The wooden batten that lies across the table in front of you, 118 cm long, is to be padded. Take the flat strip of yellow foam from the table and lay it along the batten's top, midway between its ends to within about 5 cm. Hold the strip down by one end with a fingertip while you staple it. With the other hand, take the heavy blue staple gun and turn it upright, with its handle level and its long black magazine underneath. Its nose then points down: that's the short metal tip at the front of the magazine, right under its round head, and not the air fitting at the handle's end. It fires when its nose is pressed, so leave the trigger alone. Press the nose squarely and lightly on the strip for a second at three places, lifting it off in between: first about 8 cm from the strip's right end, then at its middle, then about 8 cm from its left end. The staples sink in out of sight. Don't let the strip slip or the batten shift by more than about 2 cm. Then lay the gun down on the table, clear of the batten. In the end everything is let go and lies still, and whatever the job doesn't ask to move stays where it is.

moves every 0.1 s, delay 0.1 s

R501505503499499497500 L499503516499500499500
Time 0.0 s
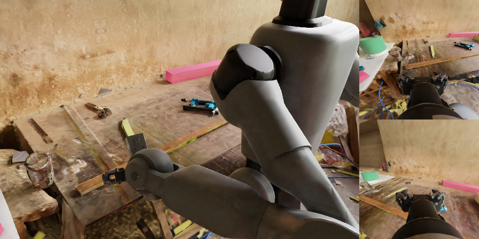C527 R553601564416529546548501588103e675604467 L458635427462558572589501546102e557588318

R502510507498499494500 L498506532497501499500
R502515512496498491500e518475535 L498505552496503499493e430519496
R503518515495497490500e522467543 L497508562495503497493e381492485
R505523516496497487500 L499510566494504497490
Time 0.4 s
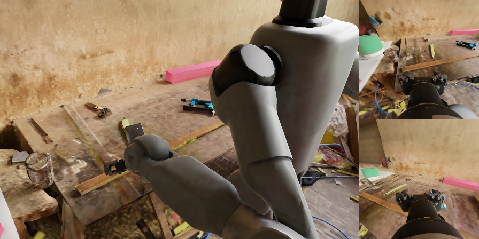C527 R553605567418538542546501589103e678599476 L456637443464562570589500546098e536592319

R505524516496498487500 L498515563492503498493e360478525
R503521516495497488500e511461545 L497514563493503498491e382489550
R504521517495497488500e513447550 L494513562493503498494
R506524517496497486500 L492513562493502498492
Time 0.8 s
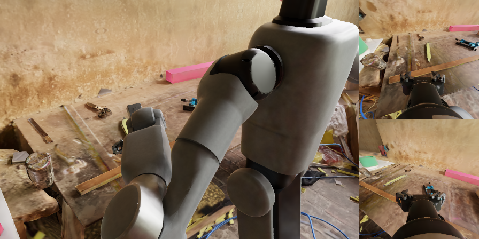C527 R554614573424555535542500591103e683586493 L455642470470569565591499542087e485586330

R505524516495497487500 L492513566493502498495e433497580
R505523516495497487500e494450544 L490513569493502499492e441492585
R507524517495497487500e490450543 L488514571492502499494e451489589
R506524517496497487500 L488514569492502498491e463486587
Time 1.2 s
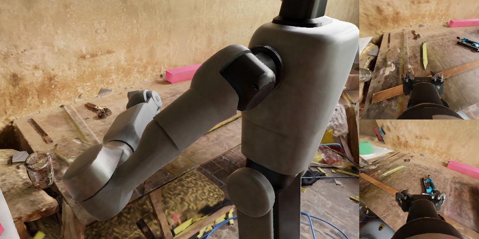C527 R556623579434570527538499593103e682566512 L454647496475576560592499540079e462587359

R506523517496498487500 L486513563493501499494
R506523516495497487500 L485520550495500500495
R506523516495497487500 L486526541497500499500
R506524517495498486500 L486531528497499499500e499497535
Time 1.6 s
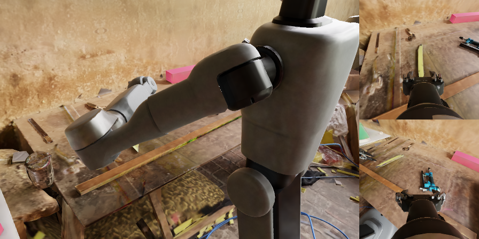C527 R557632585446582519533500594103e674549527 L452653521479581555593499537071e452584389

R506524517495497486500 L486530521e499495528
R505514511497498492500 L490519510
R504505506 L495507501
R502503500 L498499500
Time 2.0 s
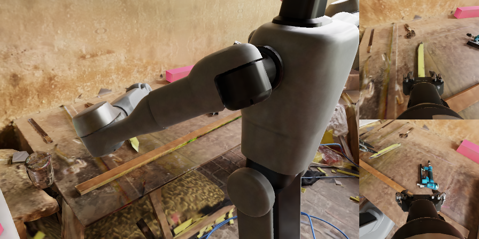C527 R559638590458590513530500595103e662538537 L448662528479582553593500538071e453583399

hold
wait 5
L500504502500500500495
L500509503500500500495
L501516503500500500489
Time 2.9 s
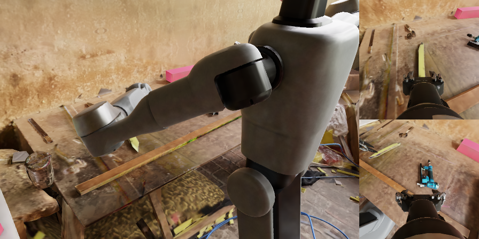C527 R559639590458590513531500595103e662538537 L448663529478582553593500538068e452583400

L501521503500500500492e497491511
Re497490501 L501518501499500500491e495486511
Re496487502 L497511500499500501495
R500498502 L499510500500500500493
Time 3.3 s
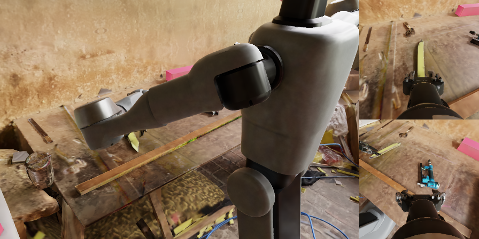C527 R559640590458590513531501595103e662537538 L448669530478582553593500538058e452581403

R499498501 L500511499500500500495e498493506
L500508499499500500471e497491505
Re497490501 L500502500499501500473
Re497491501 L500501500500500500482
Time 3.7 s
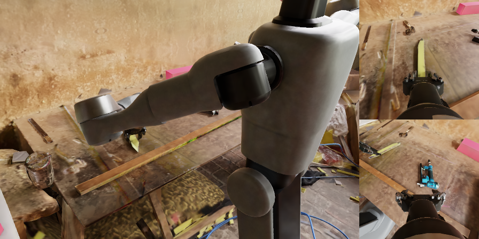C527 R559639590458590513531501595103e661535538 L448672530478582553593500538037e451579405

L500502499500500500495
L501502499
L501502499
hold
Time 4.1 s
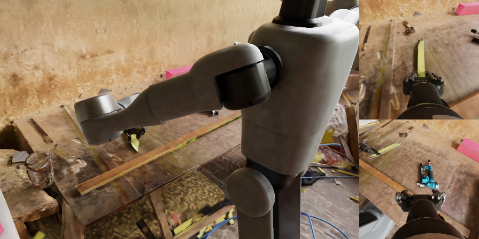C527 R559639590458590513531500595103e660534538 L448672530478582554593500538029e451579405

R496503504 L500489499
R492507509500500499500 L500477499
R488513516e461475519 L509464502501505500500
R484516520500500497500e451474522 L519460503501511500500e489470496
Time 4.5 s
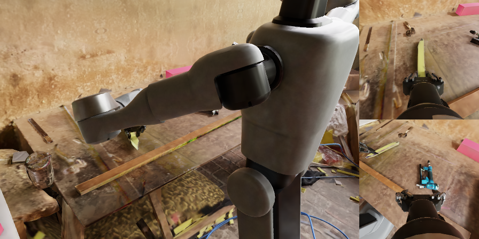C527 R556641592457590513531501595103e655531541 L448666529479582553593500536029e450576404

R488519523500500495500 L532475503501518500500e490469499
R486520522500500496500 L539491501500523501500
R485519522500500497500 L543502497499524500500
R484518521499499497500e454499513 L541499499500523500500
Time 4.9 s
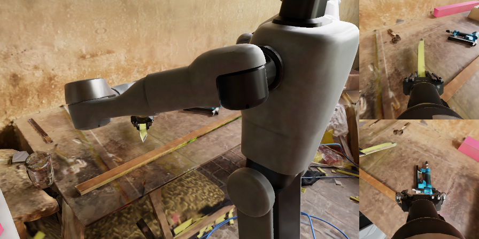C527 R549647601461591513531500595103e637525549 L462658530495582557600500509029e447566403

R485517519e457501511 L540498499500523500500e497477512
R487518518 L542499500500524500500e498474518
R490519512 L540498501500524501500
R490518508500500498500 L539500500499523501500
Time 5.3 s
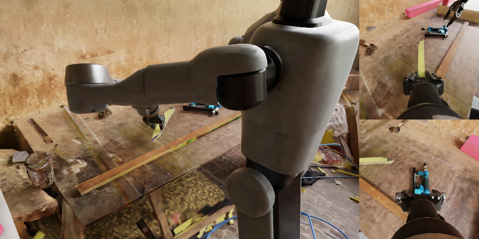C527 R542654608463592512530500595103e621527553 L480658530515582556596500474029e447559408

R490516505 L539499501500523500500
R490515503 L539498501501523500500
R495509502 L538500500500523500500e507485528
R499503500 L539499501500523500500e510487532
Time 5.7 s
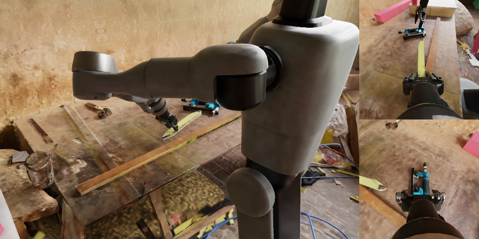C527 R538660610465593512530499595103e614530554 L498658529534582547581500442029e448555417

Re494496500 L527507502500517501500
Re493495499 L518516501500512501500
L508512500500506500500
L501504501
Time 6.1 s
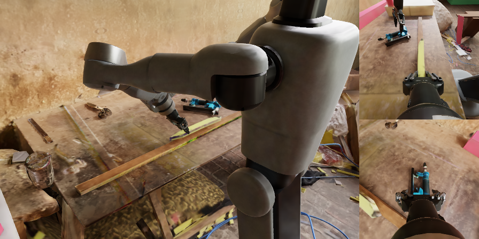C527 R538660610464593512530499595103e612530554 L510661529544582538565500424029e452553427

L498500502
hold
hold
hold
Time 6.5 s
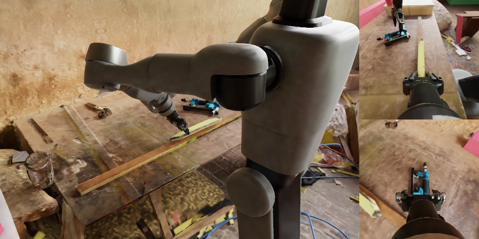C527 R538660610465593512530499595103e612530554 L509662530544582538565500424029e452553427

hold
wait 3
R499504501 L501505500500499500500
R500508501499500501500 L501511501
R501513501 L501512500
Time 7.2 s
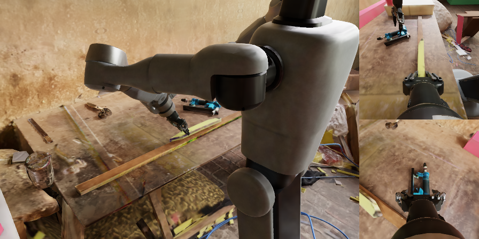C527 R538661610464593511530500596103e612530555 L509663530544582538566500425028e452554427

R502514501 L499510500
R500514500 L499507500
R499514501 L500505501
R500514501 L500502501500499501519
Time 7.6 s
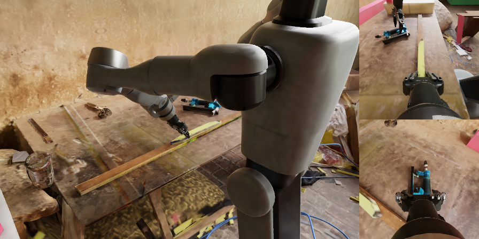C527 R538666610463592511530501595103e610534555 L510667530544582538566500425028e453556428

R501514501 L499501500500499501519
R501513500 L499489497500501500513
R501512499 L496478495500502500500
R500510499 L487479490500509500479
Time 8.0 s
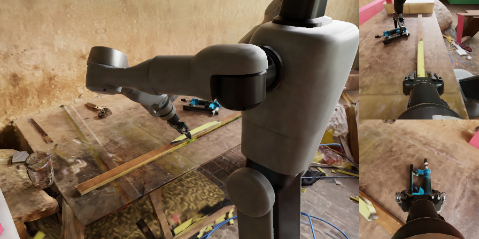C527 R538670611464592511530500595103e608537556 L509665529543582538565500424046e452555428

R500508499 L484486484500517500478
R500505499 L476498485500517501460e499497498
R500503499 L476502487500517501471e501504501
R500502499500500500467 L484506492500512500485
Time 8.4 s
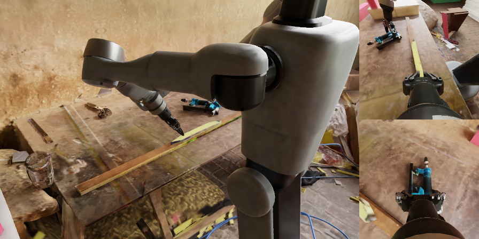C527 R538673611464593511530500595103e607538556 L504660522551582526545500411008e452551427

R500502499500500500467 L491507498501507501500
R500502498499500500471 L497510499500503500500
R500501498500500500471 L499510499
R500501498500500500471 L499509500
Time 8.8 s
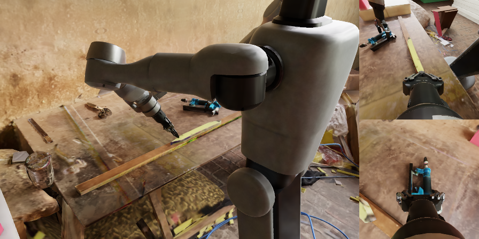C527 R538673611464592511530500595100e607539556 L500663521554582521537500407000e453553428

R500501498 L500507500
R500502498 L500506500
R500502498 L500506499
R500501498 L500504500
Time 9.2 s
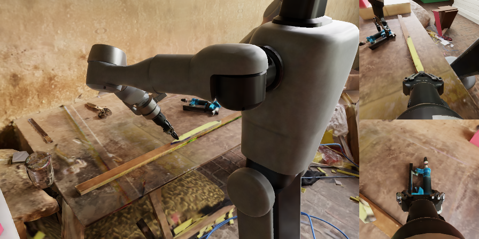C527 R538673611464592512530500595100e607538556 L501666521554581521537500407000e453555429

R500501498 L500503500
R500501498 L500503499
R500501498 L500503499
R500501498 L500503499
R500502498 L500503499
R500501498 L500503499
R500501498 L500503499
R500491497501498501490 L500503499
R500480496502497502490 L500503499
R498462496506494505490 L500503499
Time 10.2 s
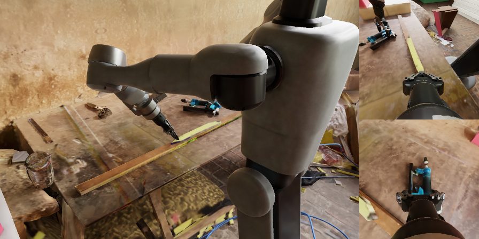C527 R538672608464593510528500596100e610537555 L501666521554581521537500407000e453555429

R493446500511491508490 L500503499
R490450487516485512490 L500503499
R490461473520480515490 L500503499
R494471463519479515490 L500503499
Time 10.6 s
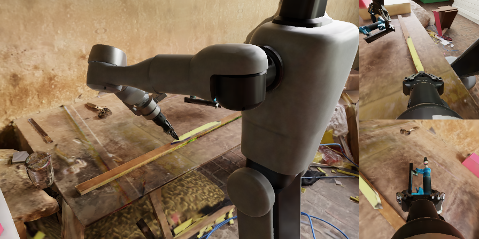C527 R538656605451585520510483598100e623527553 L501666521554581522537500407000e453555429

R493472463519478516490e549502486 L500503499
R491469467520479516490e545507486 L500503499
R492469468520480517490 L500503499
R491469468520479517490 L500503499
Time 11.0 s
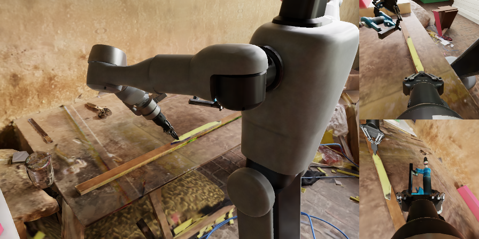C527 R537648589428566521484455588100e641528548 L501666521554581522537500407000e453555429

R493470469520479516490 L500503499
R493471470520480516490 L500503499
R493472470520480517490 L500503499
R494481470519480516490 L500503499
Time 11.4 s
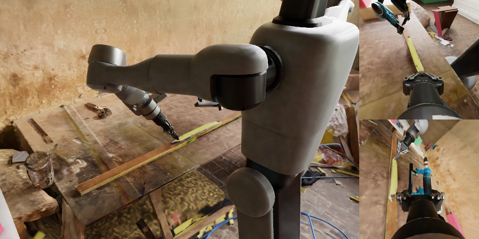C527 R535638574411544510471427562100e650532544 L501666521554581522537500407000e453555429

R495490471519481515490 L500503499
R495495472519482515490 L500503499
R494498470518481515490 L500503499
R494499470518481514490 L500503499
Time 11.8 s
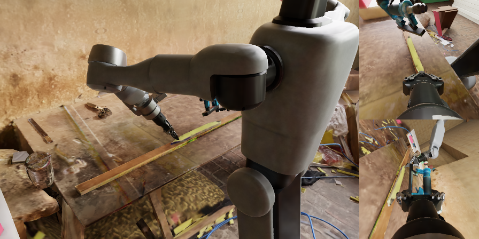C527 R534637559404525491474408529100e647539547 L501666521554581522537500407000e453555429

R494499471519481514490 L500503499
R494501470517482514490 L500503499
R494504471515484513490 L500503499
R495507478509491508490 L500503499
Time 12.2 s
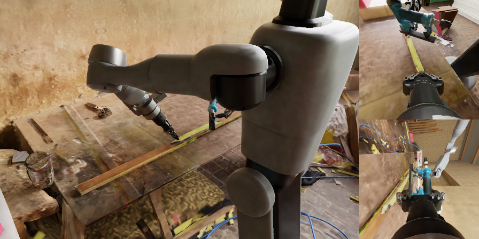C527 R533640544406513468487401498100e637546552 L501666521554581522537500407000e453555429

R495509485503497504490 L500503499
R496502493 L500503499
R496495498 L500503499
R495490503 L500503499
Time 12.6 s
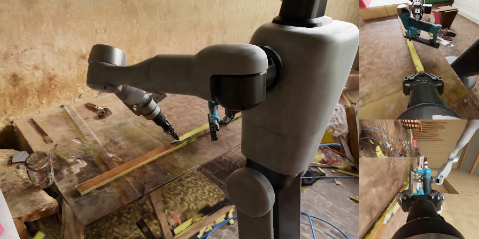C527 R533645538408512463490401492100e631550553 L501666521554581522537500407000e453555429

R495490503 L500503499
R496490503 L500503499
R496490503 L500503499
R497493503 L500503499
R498495502 L500503498
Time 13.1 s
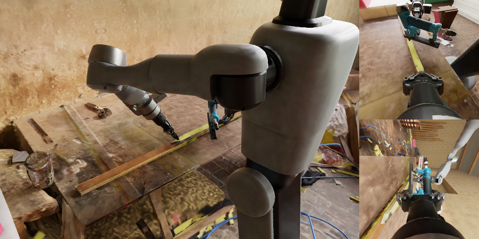C527 R533644538408510463492401492100e631550553 L501666521554581522537500407000e453555429

R498497501 L500503498
L499503499
L500503499
L500503498
R500506500500501500490 L500503498
R499513500500502501490 L499503499
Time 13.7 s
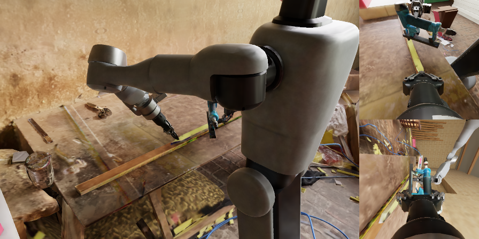C527 R532643539407509464493401492100e631551553 L501666521554581522537500407000e453555429

R501519498 L499503499
R502519497 L500503498
R503517498 L500503498
R504515498e486508502 L499503499
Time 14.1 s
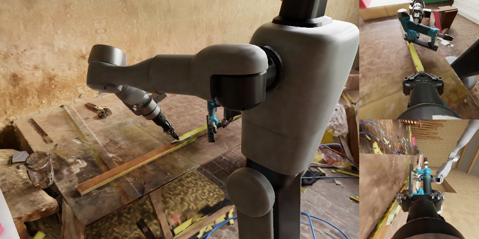C527 R532648539407508465494401492100e628555554 L501666521554581522537500407000e453555429

R504510498e489503502 L499503499
R504510497 L500503498
R504509498500500497490 L500503498
R504509498500500497490 L499503498
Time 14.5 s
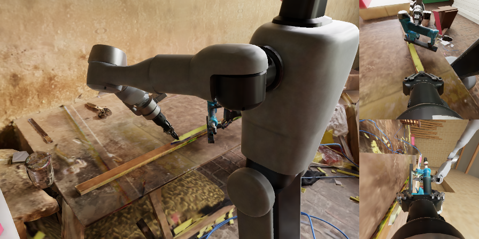C527 R532649539406507466496400492100e625556554 L501666521554581522537500407000e453555429

R504509497500500497490 L499503498
R504509497 L500503498
R504508498 L500503498
R504508498 L500503498
R504509498 L500503498
R504509498 L500503498
R504508498 L500503498
R504507498 L500503498
R504507498 L500503498
R504507498 L500503498
R504507498 L499503498
R502494498 L499503498
R500480499 L500503498
R494474494 L500503498
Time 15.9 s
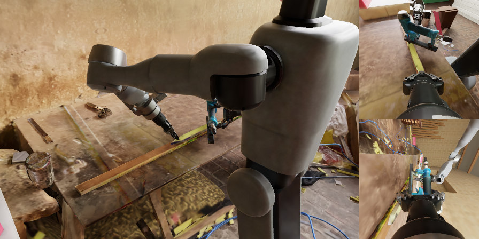C527 R532648539407510466492401492100e626554554 L501666521554581522537500407000e453555429

R484472490 L499503498
R470482476 L499503498
R461491468e475499505 L500503498
R467501469e468506505 L500503498
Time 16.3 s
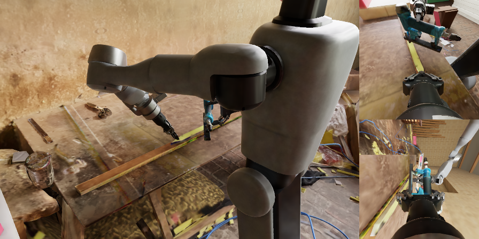C527 R525643533406511467491401491100e627549554 L501666521554581522537500407000e453555429

R479509477 L499503498
R493517491 L499503498
R497517498 L500503498
R500511500e484509500 L500503498
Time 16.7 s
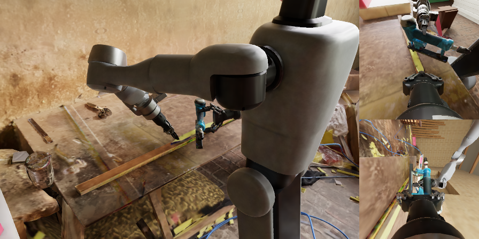C527 R518648526407510466492401492100e617553556 L501666521554581522537500407000e453555429

R501505499e486504501 L499503498
R502505498 L499503498
R502504499 L500503498
R501504499 L500502498
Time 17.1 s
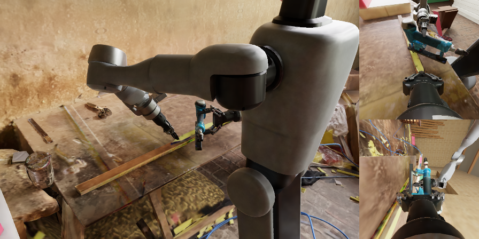C527 R518649526406508466494400492100e613555556 L501666521554581522537500407000e453555429

R501504499 L499502498
R502504499 L500502498
R502504499 L500503498
R501504499 L500503498
R501504499 L500502498
R502504499 L499502498
R502504499 L500502498
R502503499 L500502498
R502503499 L500502498
R501503499 L500503498
R501503499 L500503498
R502503499 L499502498
R502503499 L499502498
R501503499 L500502498
R499492500 L500503498
R498480500 L500503498
R492474494 L500502498
R484470489 L499502498
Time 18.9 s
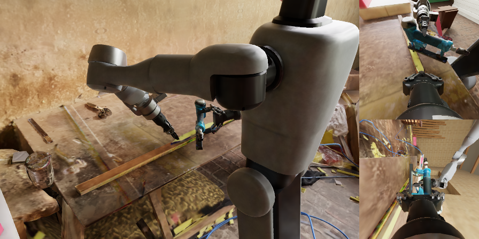C527 R518647525407511466491401492100e614552556 L501666521554581522537500407000e453555429

R469479476 L499503498
R459487467500499503490e467502501 L500503498
R466497469499498503490e464509500 L500502498
R479507478499498502490 L499502498
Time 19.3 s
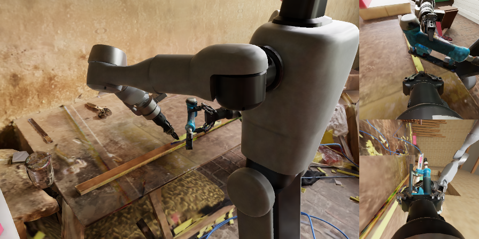C527 R506643517407511466491401492100e608550556 L501666521554581522537500407000e453555429

R491514492 L500503498
R495513498 L500503498
R499506500e485508498 L499502498
R501502500e485502498 L499502498
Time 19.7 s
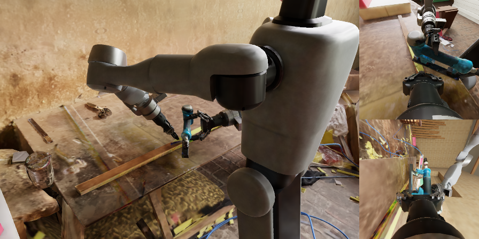C527 R503649513407510465492401492100e601556555 L501666521554581522537500407000e453555429

R502503499 L500503498
R501502500 L500503498
L499502498
L499502498
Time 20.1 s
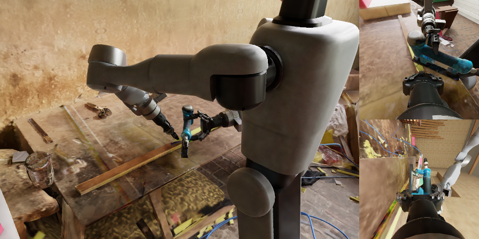C527 R503649513407509465494401492100e598555555 L501666521554581522537500407000e453555429

L500503498
L500502498
L499502498
L499503498
L500502498
L500502498
L500503498
L500503498
L499502498
L499502498
L500503498
L500502498
L499502498
R499488500 L499503498
R496474501 L500502498
R503467516499501501490 L498493497
R508465531498502502490 L497485496
R512474543495506496490 L490473492500500501514
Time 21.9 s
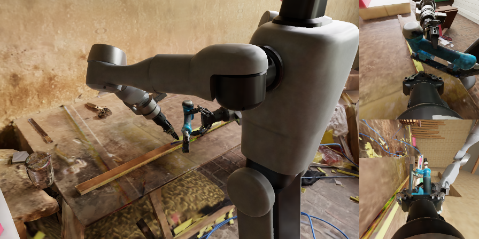C527 R505643516407512465490401493100e602548556 L500664520554582521537500407000e452553428

R511477545492509492490 L485466490500501500510
R507483543489513488490 L476469486501500500531
R504489540486516484490 L470475483501500500524e489493470
R503490536484516483490 L467479479500500500539e490497470
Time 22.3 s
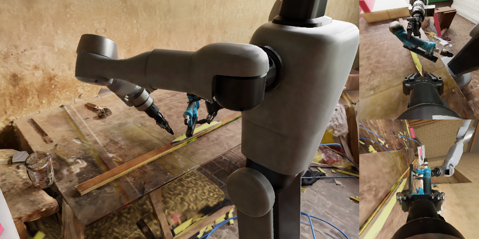C527 R511640535406526478471405511100e612535555 L492653515553582521536500407023e449547421

R501489537485516484490 L469478482501500499527
R500489538486517484490 L468478481501500500540
R501490538486516483490 L467478482501500500528
R500490536485515483490 L481487490500500500517
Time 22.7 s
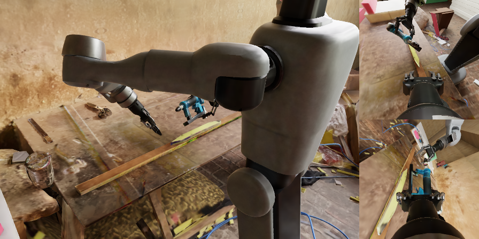C527 R514642550414550493452423543100e616522552 L479645506554582521536500407069e446544410

R498490539486516484490 L493496498
R497495541487515484490e491482493 Le499504497
R497500541488515484490e488490496 Le499504497
R496507542488515484490 L501498501
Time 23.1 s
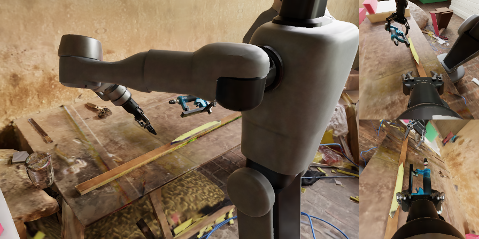C527 R518644564431573497447453570100e611512549 L475643504553582520536500407079e445544407

R494513541488515484490
R495519542488515484490
R495520542488515484490
R494521541490514485490
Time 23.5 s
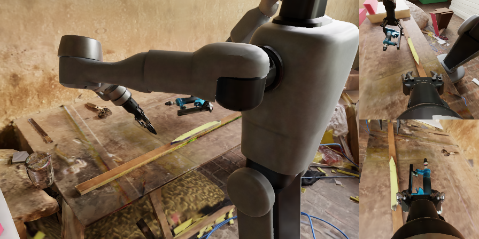C527 R519653578453588493457484589099e600517550 L475643504554582521536500407079e445544407

R494522538491512487490
R494521525496507494490e481534505
R494519516
R495509506
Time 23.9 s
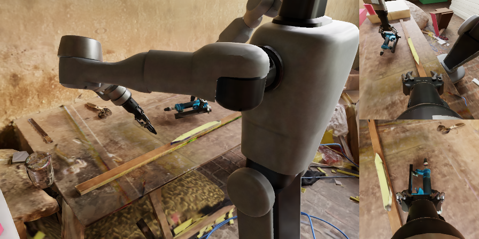C527 R519664588466593488468500595099e588529552 L475643504554582521536500407079e445544407

R496500505
R494493506
R494493505
R494493504
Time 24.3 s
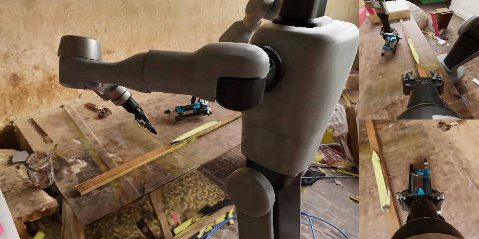C527 R519667588466593488468500595099e588532552 L475643504554582521536500407079e445544407

R495494504
R497496503
R499498501
hold
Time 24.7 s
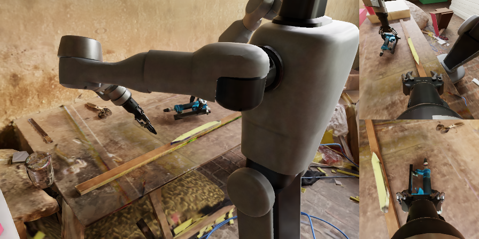C527 R518665589465593489468499595099e588531552 L475643504554582521536500407079e445544407

hold
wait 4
R499506500499500503490
R499512500498500506490
R503516501499501503490
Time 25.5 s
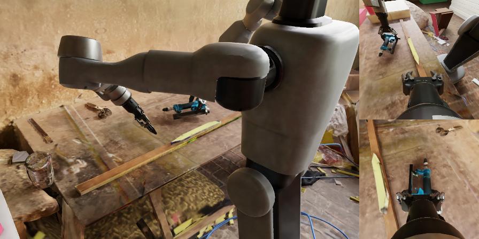C527 R517666589462592488467499595099e588532552 L475643504554582521536500407079e445544407

R505516501
R501511500
R500509499
R500508499
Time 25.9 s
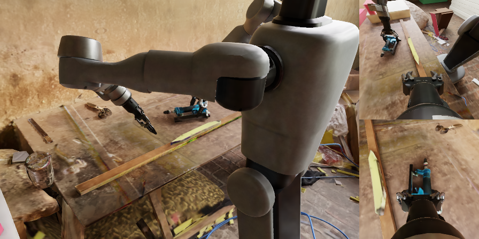C527 R518671590460591488469499595099e589536553 L475643504554582521536500407079e445544407

R500508499
R500505499499500500514
R500503499
R501503499
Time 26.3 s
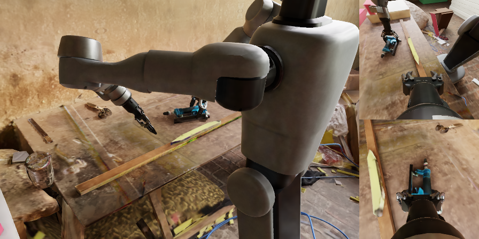C527 R517672590460591488469499595100e588538553 L475643504554582521536500407079e445544407

R503505499
R504506498
R504506498
R504493498
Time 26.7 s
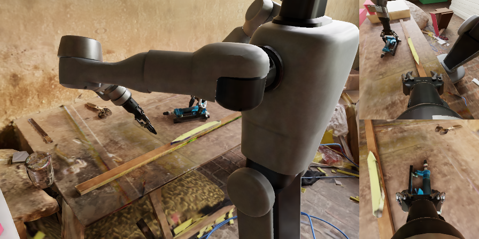C527 R517671590459590488468499595102e589537553 L475643504554582521536500407079e445544407

R504479498
R503468500
R505468500
R514467502
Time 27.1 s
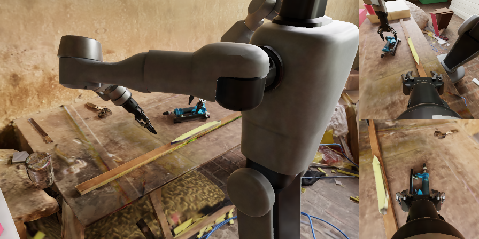C527 R517662590459591488469499595102e591531553 L475643504554582521536500407079e445544407

R522465504
R531470509e534480499
R537477510e536485499
R539481511
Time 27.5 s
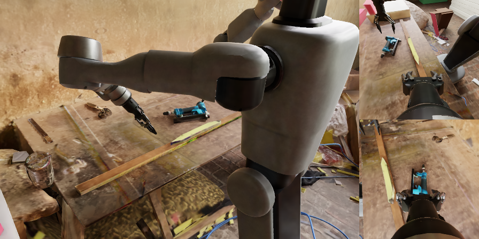C527 R526649593460591488468499595102e601522552 L475643504554582521536500407079e445544407

R539482511
R525490506
R510498501
R502502496
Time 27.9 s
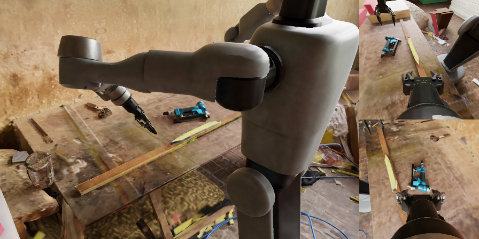C527 R537643597460591488469499595102e610518551 L475643504554582521536500407079e445544407

R502502497
R502502498
R502501498
R502501498
R501501499
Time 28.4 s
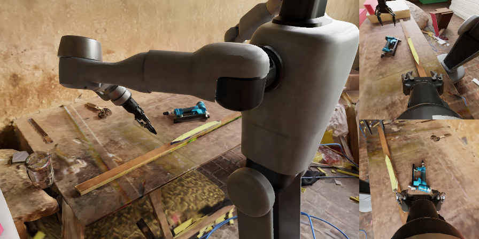C527 R537643597460591488469499595102e610518551 L475643504554582521536500407079e445544407

hold
hold
hold
hold
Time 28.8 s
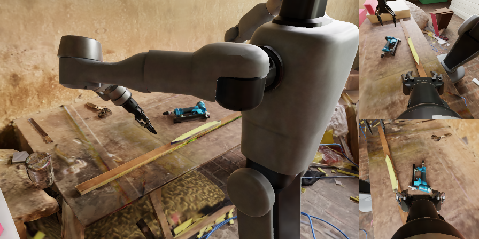C527 R537643596460591487469499595102e610518551 L475643504554582521536500407079e445544407

hold
hold
hold
hold
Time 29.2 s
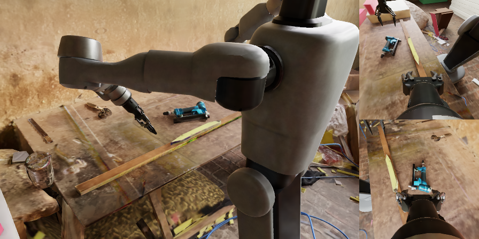C527 R537643597460591487469499595102e610518551 L475643504554582521536500407079e445544407

hold
hold
hold
hold
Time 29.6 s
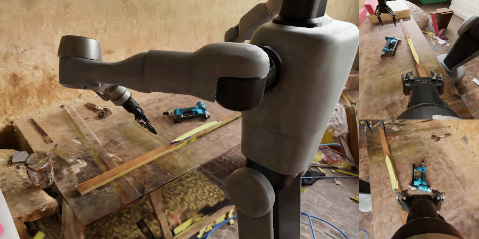C527 R537643597460591487469499595102e610518551 L475643504554582521536500407079e445544407

done
